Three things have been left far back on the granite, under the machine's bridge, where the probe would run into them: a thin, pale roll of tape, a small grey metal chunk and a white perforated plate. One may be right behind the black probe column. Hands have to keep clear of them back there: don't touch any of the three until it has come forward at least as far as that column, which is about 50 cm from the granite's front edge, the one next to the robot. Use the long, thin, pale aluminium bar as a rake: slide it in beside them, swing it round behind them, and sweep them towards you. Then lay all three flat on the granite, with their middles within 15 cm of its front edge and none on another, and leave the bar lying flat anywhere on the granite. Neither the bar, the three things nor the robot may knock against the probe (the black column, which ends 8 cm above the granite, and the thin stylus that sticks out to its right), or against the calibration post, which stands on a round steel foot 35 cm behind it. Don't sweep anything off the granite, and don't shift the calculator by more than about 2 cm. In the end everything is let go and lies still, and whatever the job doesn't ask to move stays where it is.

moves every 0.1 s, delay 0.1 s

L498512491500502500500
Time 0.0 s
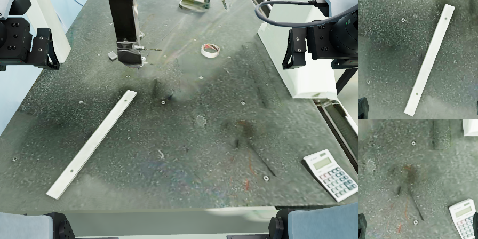C550 R567564341500587549600499502098 L429564336500588548600499503098

L495523482500505500500
L494527477500506500500
L495524477503508501492
L498524481505511501492
L498525483505511501495
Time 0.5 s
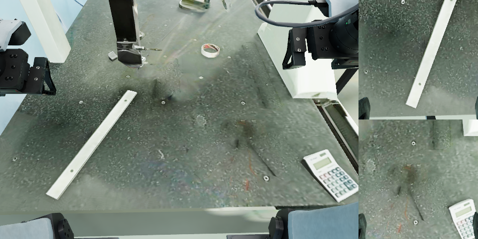C550 R567564341500587549600499502098 L426575328501590544600498501093

L498526484505512500495
L498527486505512501495
L499527487505512500500
L500529488505513501495
L499530488505513501495
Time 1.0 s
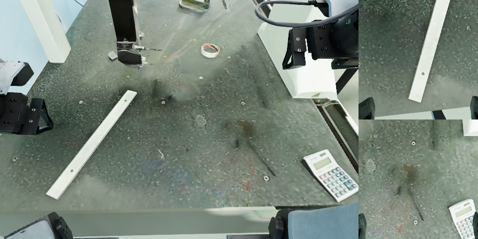C550 R567564341500587549600499502098 L424591318506590543600498492085

L500529489505512501500
L500530490505512501495
L500532491505513501495
L500532491505512500500
L500533492505512501495
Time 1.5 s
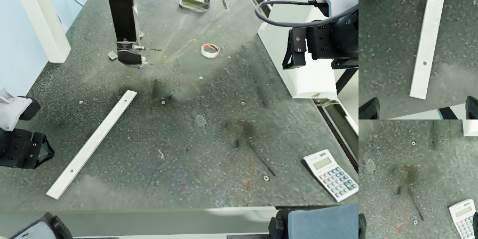C550 R567564341500587549600499502098 L423607311510590542598497483078

L500533494506512501495
L500532495506512501500
L500521499506510501500
L500517501506509501500
L501515502505508500500
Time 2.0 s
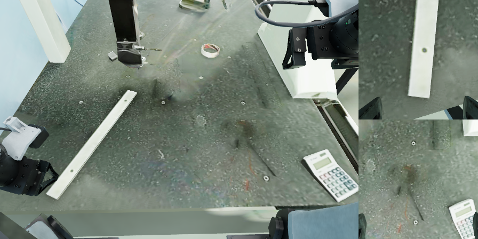C550 R567564341500587549600499502098 L422619307513590542597498475074

L502517500504507499500
L503515500503506499500
L503511501504505499500
L503509501504504499500
L503508501503504498500
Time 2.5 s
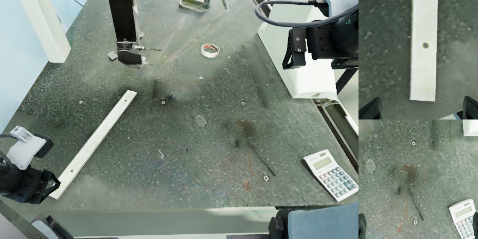C550 R567564341500587549600499502098 L421625306514590542595500469074

L504507501503503497500
L504507501503503497500
L505507500503503497500
L506505501503503497500
L506502501503502497500
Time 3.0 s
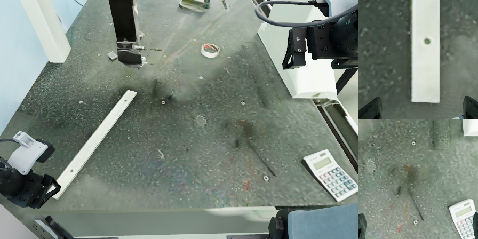C550 R567564341500587549600499502098 L420629305514590542594500467074

L506499502503501497500
L506499501502501496500
L507499501502501496500
L507499501502501496500
L506499501502501497500
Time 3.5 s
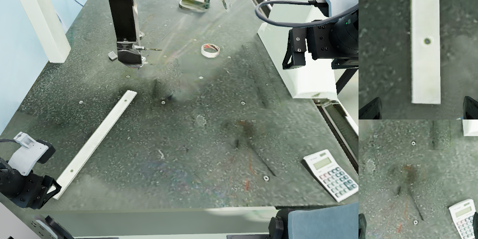C550 R567564341500587549600499502098 L421629306515589543594501466074

L505499500
L503500500
L502500499
L502500499
L502500499
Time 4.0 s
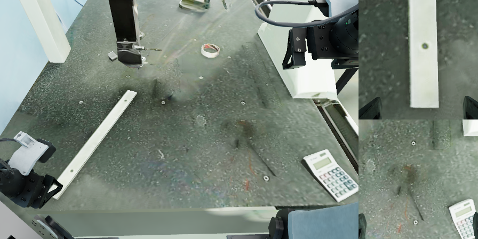C550 R567564341500587549600499502098 L421629306516588544594500465074

L501500499
hold
hold
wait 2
L501513500500499500495
L501525500500499500495
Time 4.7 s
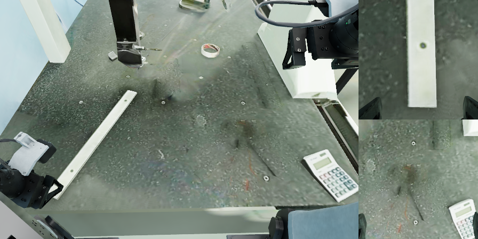C550 R567564341500587549600499502098 L422629306517588544594499465071

L501529501500500500493
L495524504501499502495
L490515507503499504500
L489511507503499505500
L491509506502500504500
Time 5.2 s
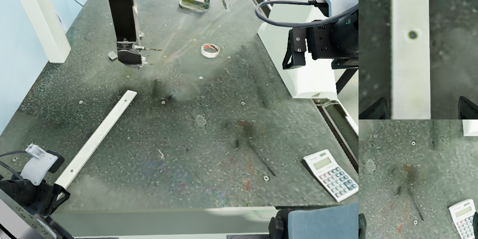C550 R567564341500587549600499502098 L424639305519588543594497465065

L493509505502500503500
L494507504501500502495
L495504503501499502495
L498504502500500501492
L499504500499500501492
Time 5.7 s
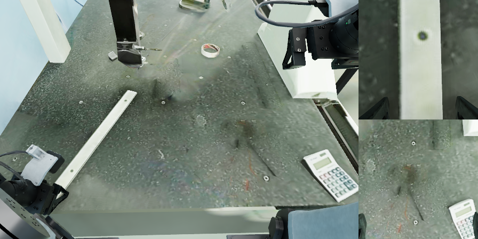C550 R567564341500587549600499502098 L422640306517588545594500465058

L499504499499499500492
L500504499499499500492
L500503499499499500492
L501503498498500500492
L501503497498500500492
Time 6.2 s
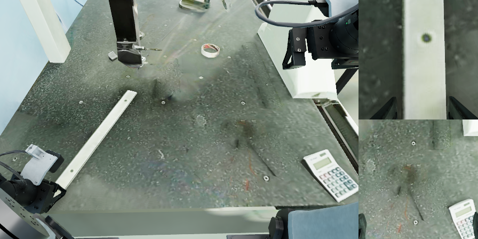C550 R567564341500587549600499502098 L422640307516587546594500466043

L501503497498500500492
L501503497498500500492
L501503496497500500492
L501503496497500500495
L501503496497500500495
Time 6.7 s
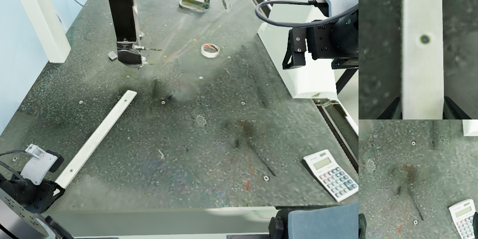C550 R567564341500587549600499502098 L422640307517587546594500466038

L498487501495499501506
L495470507493497502500
L487471520493494502500
L478475533497490503500
L477486533499488501500
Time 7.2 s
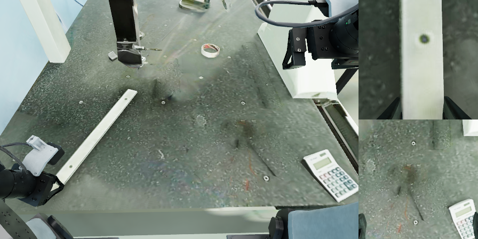C550 R567564341500587549600499502098 L421636310517591539594497466038

L473489537501487502500
L467488543503487504500
L463486551504488506500
L466485545505490506500
L467485546506490506500
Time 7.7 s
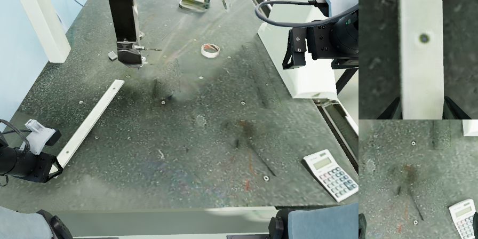C550 R567564341500587549600499502098 L416637321516592536597493476038

L467485547506490506500
L466485553506491505500
L469484546507492506500
L469483547507493506500
L471483548507494505500
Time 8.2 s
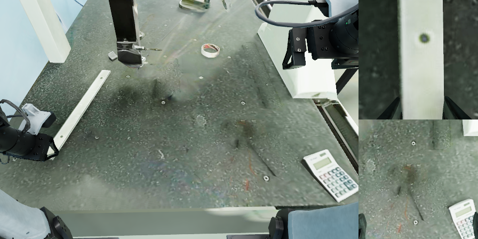C550 R567564341500587549600499502098 L409637333511592536599494484038

L469484556506496505500
L473484547507496505500
L475483547507498505500
L477483548506500504500
L476483557506501504500
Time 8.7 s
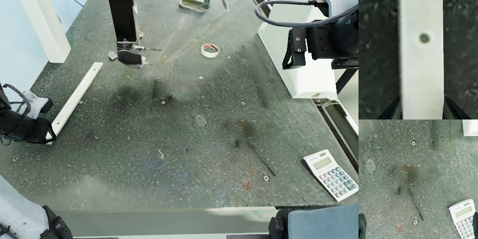C550 R567564341500587549600499502098 L401637349509593537599495487038

L481483548506501503500
L485484545506502503500
L487484546505504502500
L485484554505505502500
L488484546505505502500
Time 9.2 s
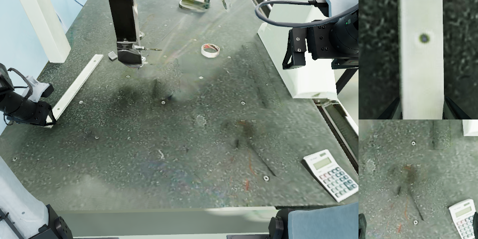C550 R567564341500587549600499502098 L397636363509592538599496485038

L491486543505505502500
L493487544505506501500
L492488551505507501500
L494488545506507501500
L497489538506506501500
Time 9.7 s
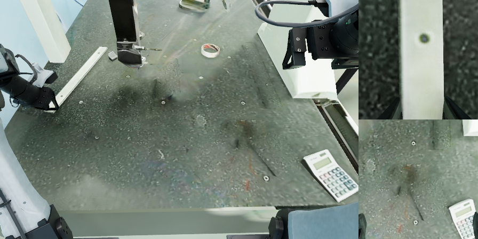C550 R567564341500587549600499502098 L393637379510592538598497480038

L498489532506506500500
L498489532506505500500
L499489531506505500500
L500488527506505500500
L500487524506505500500
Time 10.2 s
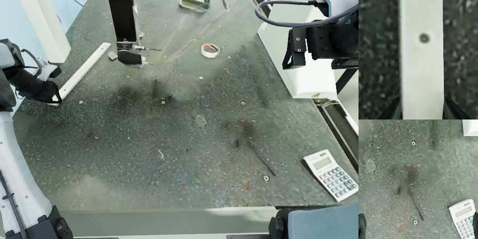C550 R567564341500587549600499502098 L392639389512592538597498476038

L500487522506504500500
L500487521506504500500
L500487521506504500500
L501487521506504500500
L501486519506504500500
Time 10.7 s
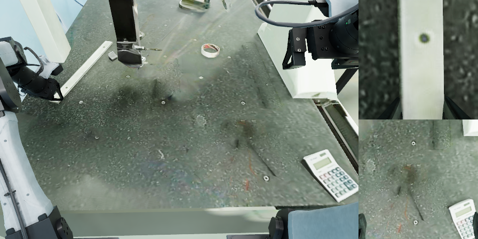C550 R567564341500587549600499502098 L391640392512592538597498475038

L501486516506504500500
L501485514506503500500
L501485513506503500500
L501485513506503500500
L501485513506503500500
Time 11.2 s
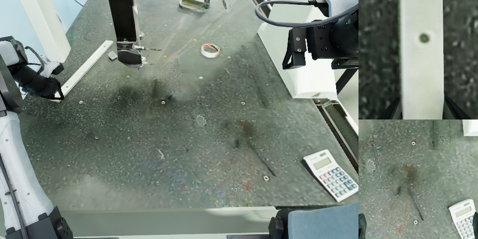C550 R567564341500587549600499502098 L391640393513592538597497474038

L501486513506503500500
L501488512506503500500
L501491509505502500500
L501495506503501500500
L499497504
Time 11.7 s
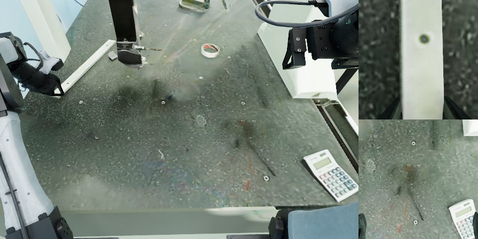C550 R567564341500587549600499502098 L392637396514590541596498472038

L498497503
L498498503
L498498502
L498498502
L498499501
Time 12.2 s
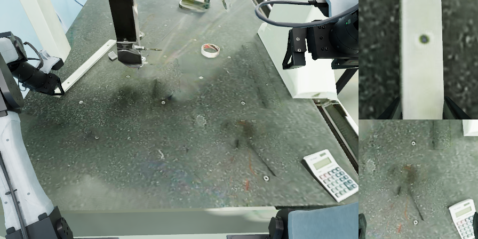C550 R567564341500587549600499502098 L392637396514590542596498471038

L498499501
L498499500
hold
hold
hold
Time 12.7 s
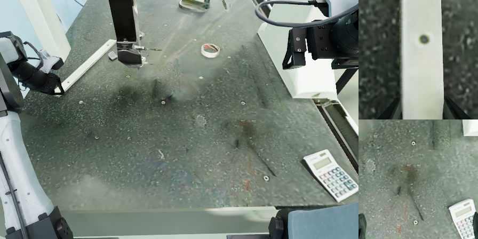C550 R567564341500587549600499502098 L392636397514589543596499471038

hold
L501504499501501499500
L503508498501503499500
L508508496501508499500
L514509493500513499500
L522508489500517498500
L528508485499519498500
L534508481497521498500
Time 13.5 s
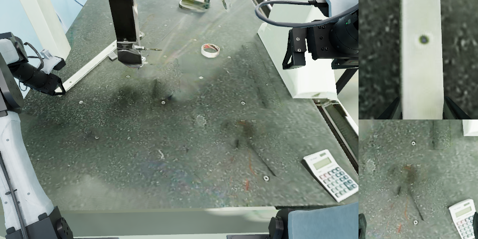C550 R567564341500587549600499502098 L394637397517588544593501463038

L538503479497522499500
L541498477497522499500
L542495474497522499500
L542494473497522499500
L541494472497522499500
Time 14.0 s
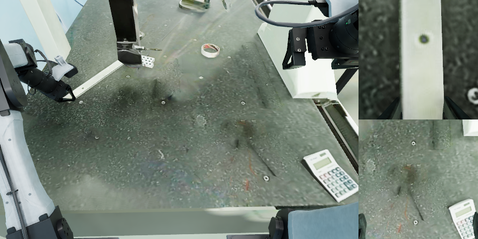C550 R567564341500587549600499502098 L404640394526588540583501444038

L540494469497522498500
L540494467497522498500
L539495465497521498500
L539494465497521498500
L539494464497521498500
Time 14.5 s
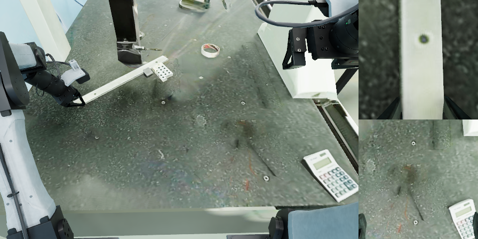C550 R567564341500587549600499502098 L416640387534588533566502425038

L539495462497521498500
L538495460496520498500
L537495458496520498500
L536495457496520498500
L535495455496519498500
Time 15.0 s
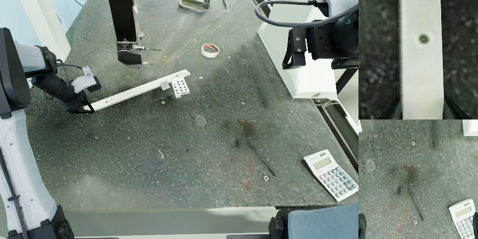C550 R567564341500587549600499502098 L426640379539588526551503414038

L534495453496519498500
L533495453496519498500
L532496452496519498500
L530497451495519498500
L529497448495519498500
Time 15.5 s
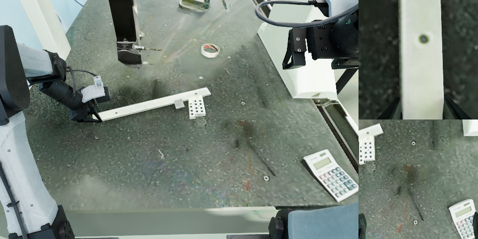C550 R567564341500587549600499502098 L436639368543588518533503406038

L528497447495519498500
L527498444495518498500
L525498443494518498500
L522498445494517498500
L519498449494515498500
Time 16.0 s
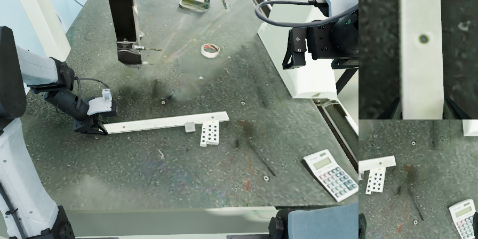C550 R567564341500587549600499502098 L444639355546588511515504401038

L516499452494513498500
L512499459493509499500
L510499462493508499500
L509499464493506499500
L509500463492506499500
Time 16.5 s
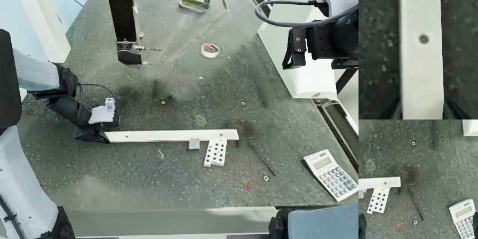C550 R567564341500587549600499502098 L448638347546588507504506400038

L509501464492506499500
L509501465492506499500
L508501465492506499500
L508500465492506499500
L507500467492505499500
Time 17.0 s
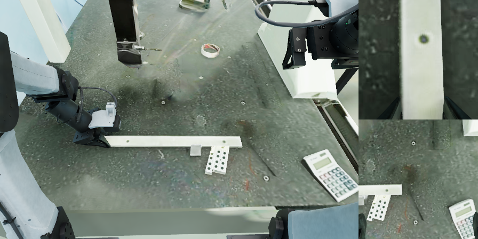C550 R567564341500587549600499502098 L449639344547588506501506400038

L506500469492504499500
L506501471492504499500
L506501472492504499500
L505501472492504499500
L505501472492504499500
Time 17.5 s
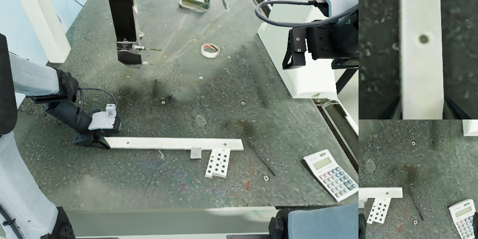C550 R567564341500587549600499502098 L450638342547588505500506400038

L505501475492503499500
L504500480493502499500
L502499486494501500500
L500499492496500500500
L500499496
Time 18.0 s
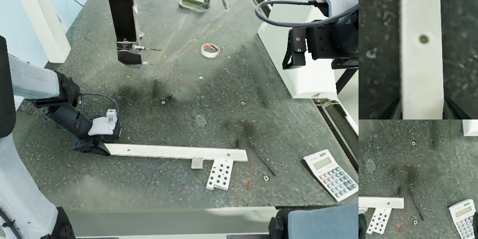C550 R567564341500587549600499502098 L451639337548588499496501400038

hold
hold
hold
hold
R496510500500492500500 L500494514
R491519499500484500500 L500488526
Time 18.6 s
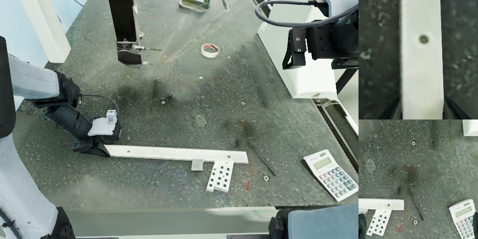C550 R566564341499587549600499503098 L451638336548588497496499400038

R487527499500477500495 L500492526
R485525500502474500495 L500502518
R484523502504472500494 L500513504497497498500
R484524503505471500500 L501517501497497498500
R484525503505470501500 L500518502498497499500
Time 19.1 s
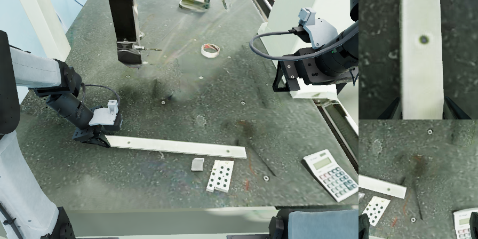C550 R563578339487590542595500530091 L451635342547588498495500400038

R484526503505470501500 L500519503
R485526502505469501495 L499517505499498500522
R484527502504469501495 L499514506500498500522
R485529502503469501494 L496500506500498500514
R485532502502470502500 L493486506
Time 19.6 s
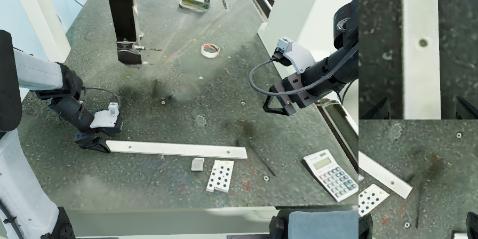C550 R559590339473589536580499561085 L451637341547588497495499400059

R486535501502470502495 L485475506
R486536500502470503500 L478466508
R487534500502471503500 L467465507
R488533500502472503500 L462469503
R489524500502478503500 L468479500
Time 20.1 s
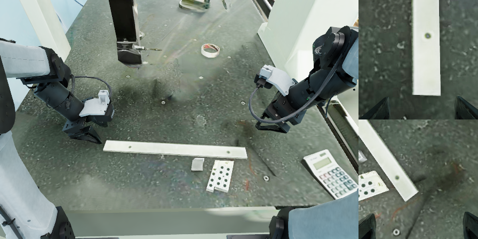C550 R556603340464590525557500582080 L446626343548588498497500400059

R490523499502480503494 L466484498
R489522498502480503494 L463486498
R489525497500480503500 L457487500
R489530496499479503500 L468497499497501501500
R488529495499479504500 L482506497496501500500
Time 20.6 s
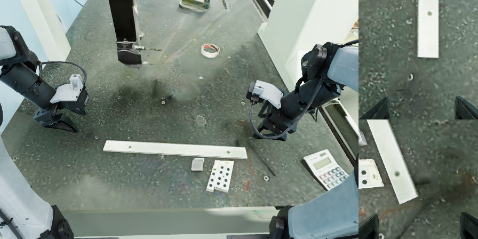C550 R555613340460590518537498593075 L432616344548588502498503400059

R488527494499480504500 L492510495495502500500
R489517495499485504500 L494511499496501501500
R490514495499488504495 L494511501497500501500
R490513495499489504495 L493511503
R490514493498490504500 L493509503
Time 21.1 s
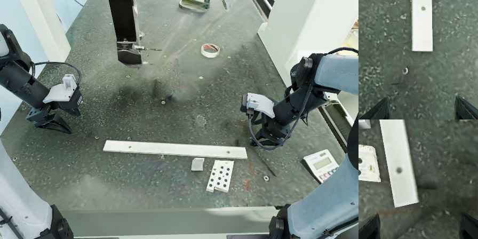C550 R554622341458590511519497598071 L431616343548588498496500400059

R490513492497490504500 L495505503
R490512492497491504500 L496501504
R491511493497492504500 L496500504
R491511492496492504500 L497500503
R491511491496493504500 L498500502
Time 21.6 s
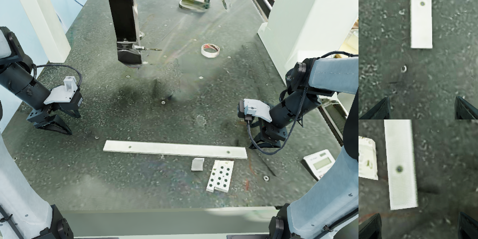C550 R553627341457590507509497600070 L429618343548588497496499400059

R491508491496495504500
R491505491496496504500
R492503491496497504500
R492503491495498504500
R492502491495498504500
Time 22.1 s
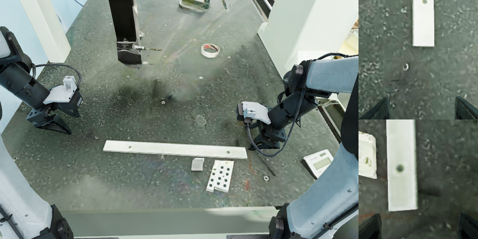C550 R553628341457590506505496600070 L429618343547588498496500400059

R492502491495499504500
R493501491496499503500
R494500492496500503500
R496500494497500502500
R498500496
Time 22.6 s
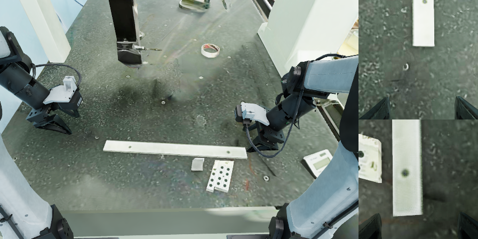C550 R551629339454589503504499600070 L429618343547588498496500400059

R499500498
hold
hold
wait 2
R496513495
R492526489500501500500
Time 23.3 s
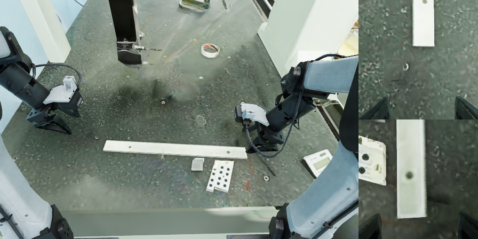C550 R551629338453588501504501600070 L429618343547588498496500400059

R493530492501502500495
R498524503503502499495
R502515514506502499500
R503512515506502499500
R502510511505502499500
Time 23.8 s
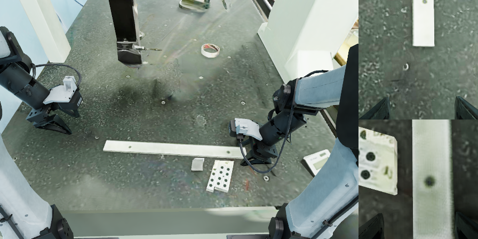C550 R548638334453588498504504600066 L429618343547588498496500400059

R502510509504502499500
R502506508503502499495
R502504508503501499495
R503504506502501499492
R503504504501501499492
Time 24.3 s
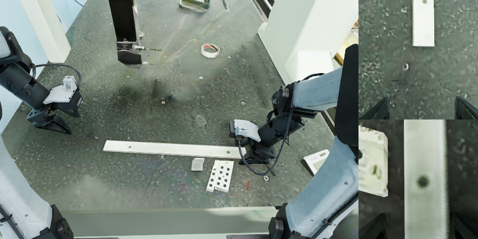C550 R548640335453588501504501600060 L429618343547588498496500400059

R503504503501501499492
R502504501500501499492
R503504501500501498492
R503503501500501498492
R503503501500501498492
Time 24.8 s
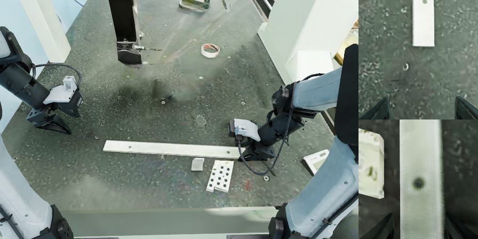C550 R548640336452588502505500600044 L429618343547588498496500400059

R504503501500501498492
R504503501500500497492
R504503500500500497492
R504503500500500497495
R503503501500500498495
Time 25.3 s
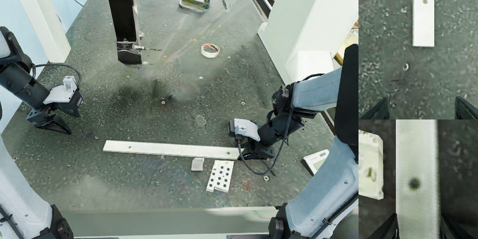C550 R548640336451587502505500600039 L429618343547588498496500400059

R507497502500503498506
R510492504500507498500
R521490509500515498500
R531489514500522498500
R542487519500527497500
R546485523501528496500
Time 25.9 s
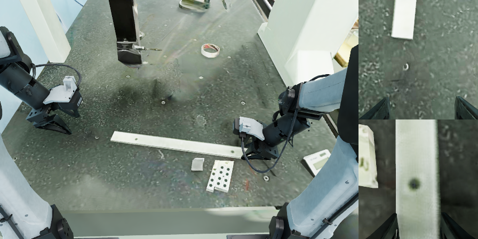C550 R554640337453588508521503598039 L429618343547588498496499400059

R537485522502521496500
R537484524502521497500
R537483526503521499500
R531484524503518500500
R534484525503520500500
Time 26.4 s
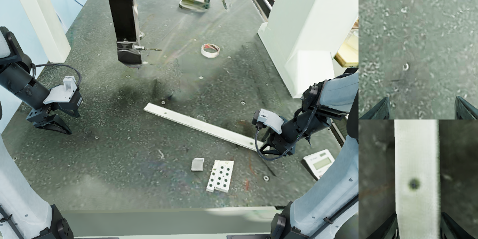C550 R570639342462591518547502588039 L429618343547588498496499400059

R535483526503520501500
R529483524504517501500
R534482526504520501500
R534481528504521501500
R527482526505517501500
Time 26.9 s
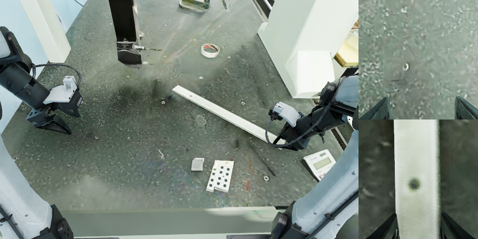C550 R582638348468592524565503576039 L429618343547588498496499400059

R531482528505520501500
R533482530505523501500
R536482537505526501500
R538481542506528500500
R530479547506529499500
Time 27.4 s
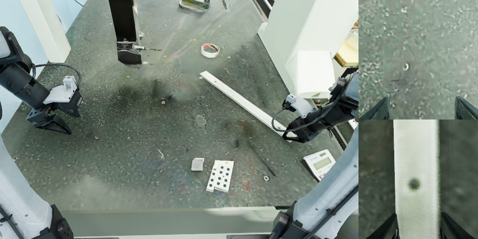C550 R593638356476592530583503556039 L429618343547588498496499400059

R522478551506529499500
R507479553506525500500
R492480555507519500500
R484480554507515501500
R479479553507511501500
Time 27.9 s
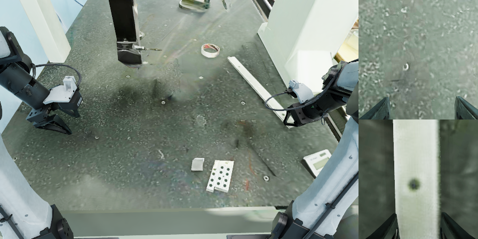C550 R595638368487593534594502533039 L429618343547588498496499400059

R479478552507509500500
R478478551508508500500
R484478541508506500500
R485479542508505501500
R485480546508503501500
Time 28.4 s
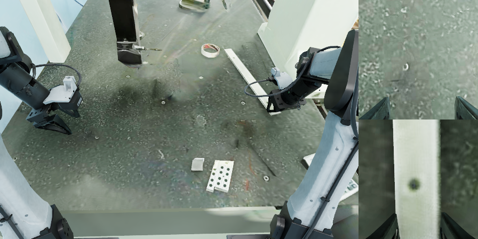C550 R586638382490594534597501525039 L429618343547588498496499400059

R483481551509502501500
R484480543509501501500
R487481539508500501500
R492481536508500501500
R496481537509500501500
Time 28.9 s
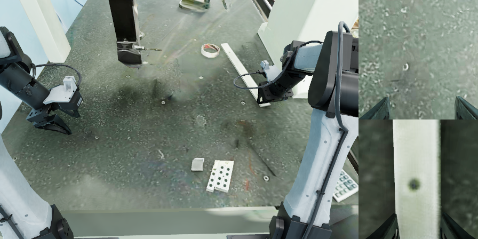C550 R580640395491593535597500522039 L429618343547588498496499400059

R496481533509500502500
R496480529508499502500
R495481527508499502500
R495482526508498501500
R494482524508498501500
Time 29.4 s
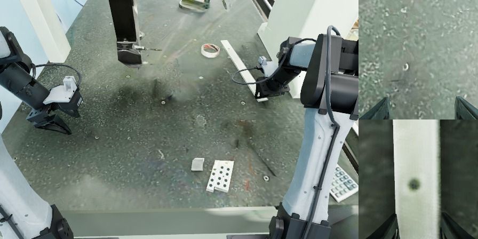C550 R580640400492593537598500522039 L429618343547588498496499400059

R494483524507498502500
R494483524507498502500
R494483521507498502500
R494484517507498502500
R494483515506498502500
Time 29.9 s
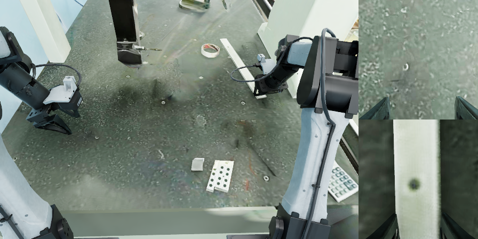C550 R580640404492592538598500522039 L429618343547588498496499400059

R494484515506498502500
R494483515506498502500
R494484514506498502500
R495484512506498501500
R496484511506498501500
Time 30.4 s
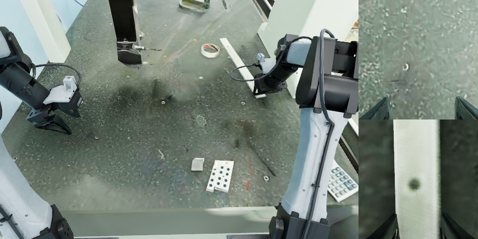C550 R580640405491592538598500522039 L429618343547588498496499400059

R497485510506498501500
R498486509505499501500
R499488507505499501500
R500490506504499500500
R500492505503500500500
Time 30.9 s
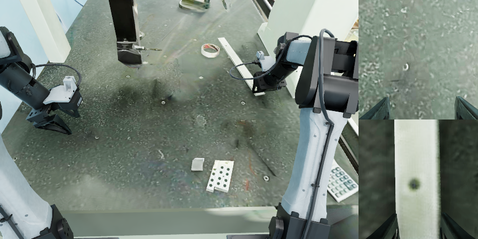C550 R579639406490591540597501523039 L429618343547588498496499400059

R501493503
R501493503
R501493502
R501494501
R501494501
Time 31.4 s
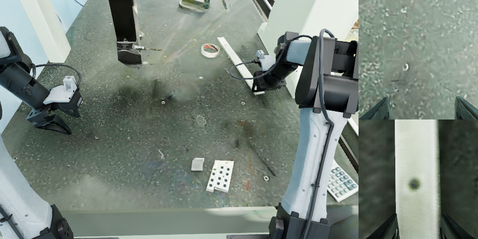C550 R578638407489590542597501523039 L429618343547588498496499400059

R501495500
R501495500
R501495500
R501497500
hold
hold
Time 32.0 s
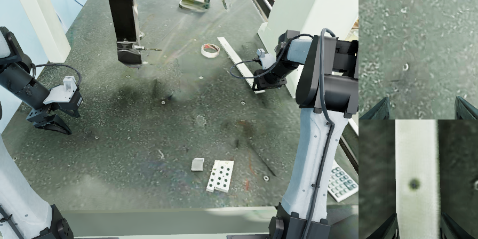C550 R579637407489590543597500523039 L429618343547588498496499400059

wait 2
R499504498501498500500
R498507498502496500500
R494507495502489500500
R491507492501483500500
R485507489500478501500
R482508485499475501500
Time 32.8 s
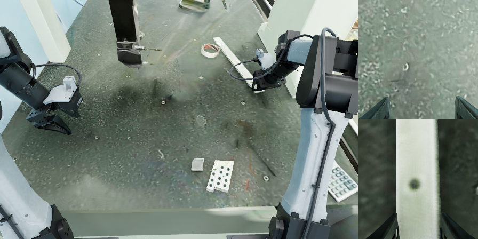C550 R577637408487589544595499530039 L429618343547588498496499400059

R479508481498473501500
R477509477497473501500
R476510475496472502500
R474511473495472502500
R472512472495472502500
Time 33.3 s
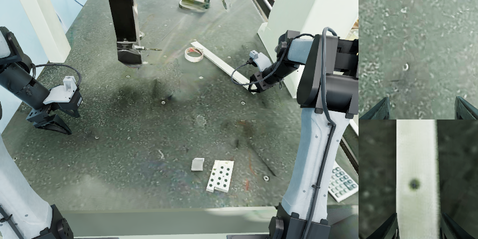C550 R573636406477588542584496555039 L429618343547588498496499400059

R470512471494472502500
R469511470494472502500
R469511469494472503500
R470510469494472503500
R471509469494472503500
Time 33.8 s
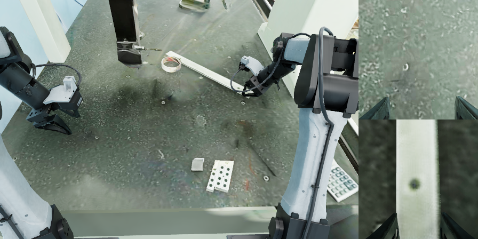C550 R565636401467588533564496576039 L429618343547588498496499400059

R471509468494473503500
R469510467494473503500
R468511465493474503500
R468511463493474503500
R468510460492474503500
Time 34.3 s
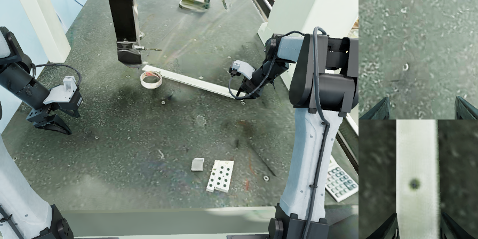C550 R555636395460589522537493593039 L429618343547588498496499400059

R469510457492475503500
R470510453491475503500
R470511450491476503500
R471512448490476503500
R471513446489476503500
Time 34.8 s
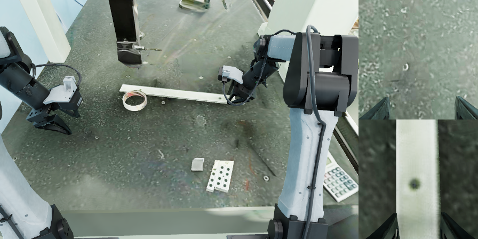C550 R545635388456589512511492599039 L429618343547588498496499400059

R473513444489477502500
R474513442489477502500
R477512441489479502500
R480511445489482502500
R485511449489485501500
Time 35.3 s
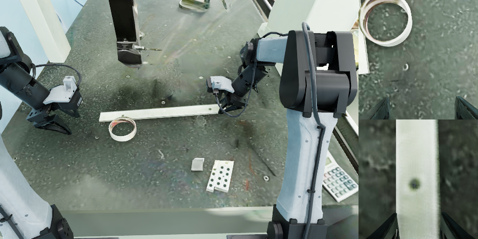C550 R535636376455589501487492599039 L429618343547588498496499400059

R491511459489490501500
R494512461489492501500
R495512462489494501500
R495512461489494501500
R494512463489494500500
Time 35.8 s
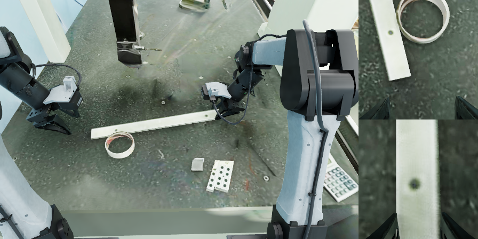C550 R533636371455589498480492598039 L429618343547588498496499400059

R494512466489494500500
R495512466489494500500
R496512465489494500500
R497513465489495500500
R499512468489496500500
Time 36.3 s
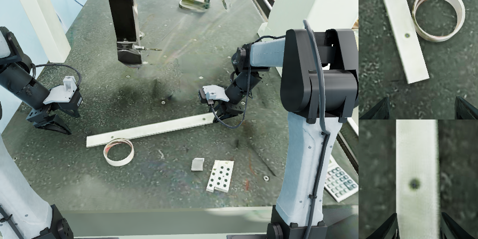C550 R530635367455589496475492597039 L429618343547588498496499400059

R500512471489497500500
R501512473489497500500
R501512473489497500500
R501512473489497500500
R501511475489497500500
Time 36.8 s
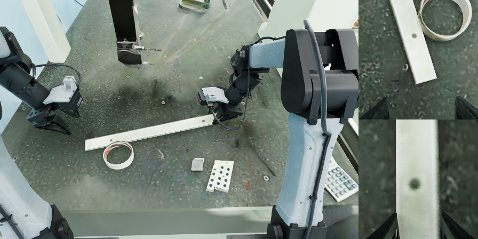C550 R530636366455589495474492596039 L429618343547588498496499400059

R501508480491498500500
R500506486493499500500
R500506491495500500500
R500505495496500500500
R499504498
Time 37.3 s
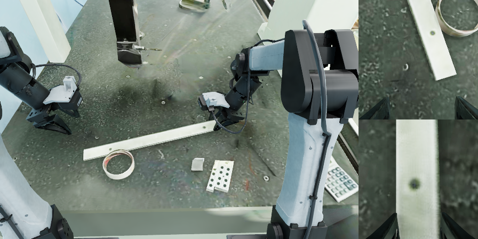C550 R530637361455589488472499596039 L429618343547588498496499400059

R499504499
R499504500
R500502502
R500501502
R500500503
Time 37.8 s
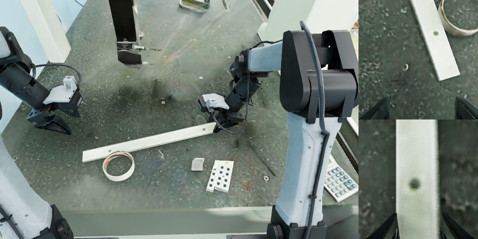C550 R530638359455588486472501596039 L429618343547588498496499400059

R500499503
R500499503
R501499502
R501499502
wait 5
R501503501
R501506501
R501506501501501499521
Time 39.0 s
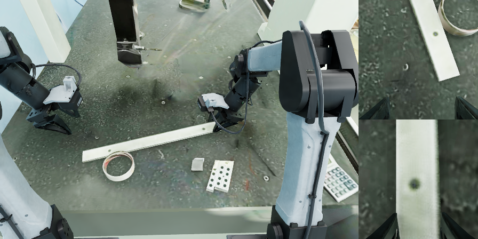C550 R530638360455588486472501596039 L429618343547588498496499400059

R501506501501501499521
R501506500500501499513
R501505499
R501505499
R501505499
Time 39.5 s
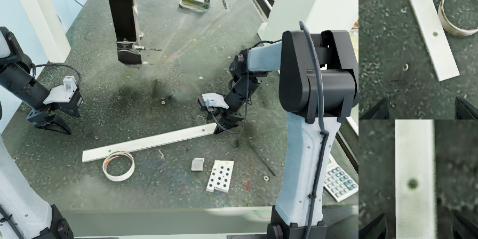C550 R530638361455588487472500596059 L429618343547588498496499400059

R503488498
R504471498
R509457500
R512445503
R519441504
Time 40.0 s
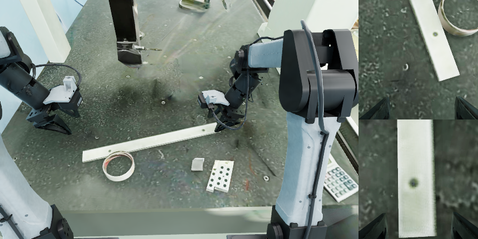C550 R530634361456588485472502596059 L429618343547588498496499400059

R525441501
R520456497
R512470493
R504482489499497500500
R501484492501497500500
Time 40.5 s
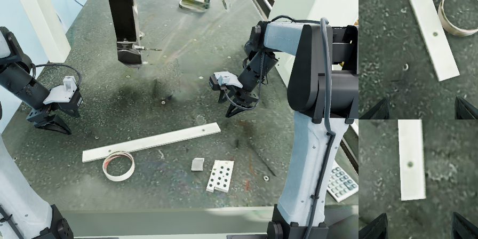C550 R537622363455588486474503597059 L429618343547588498496499400059

R501485496502497500500
R501485497503498500500
R501486499503498500500
R501488500503499501500
R501493501
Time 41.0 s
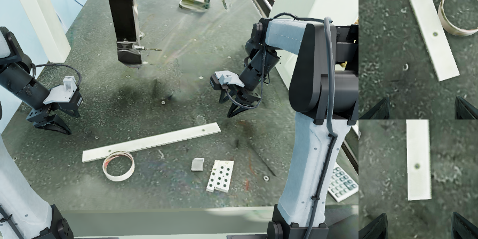C550 R537618362456589486472501596059 L429618343547588498496499400059

hold
hold
R499502501
R499502501
R499502501
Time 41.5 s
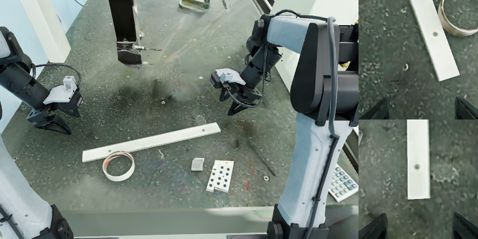C550 R537617362456589486471501596059 L429618343547588498496499400059

R499502501
R499502501
R499502501
R499502501
R499502501
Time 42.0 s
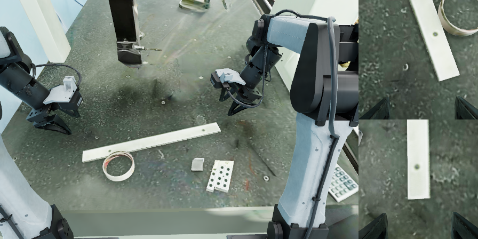C550 R537617362456589486471501596059 L429618343547588498496499400059

R499502501
hold
hold
hold
hold
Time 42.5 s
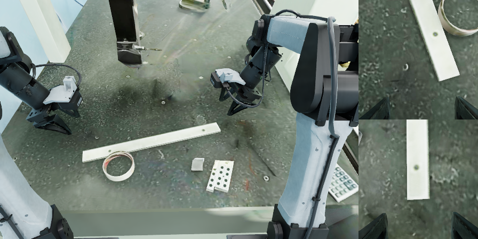C550 R537617362455588486471500596059 L429618343547588498496499400059

done
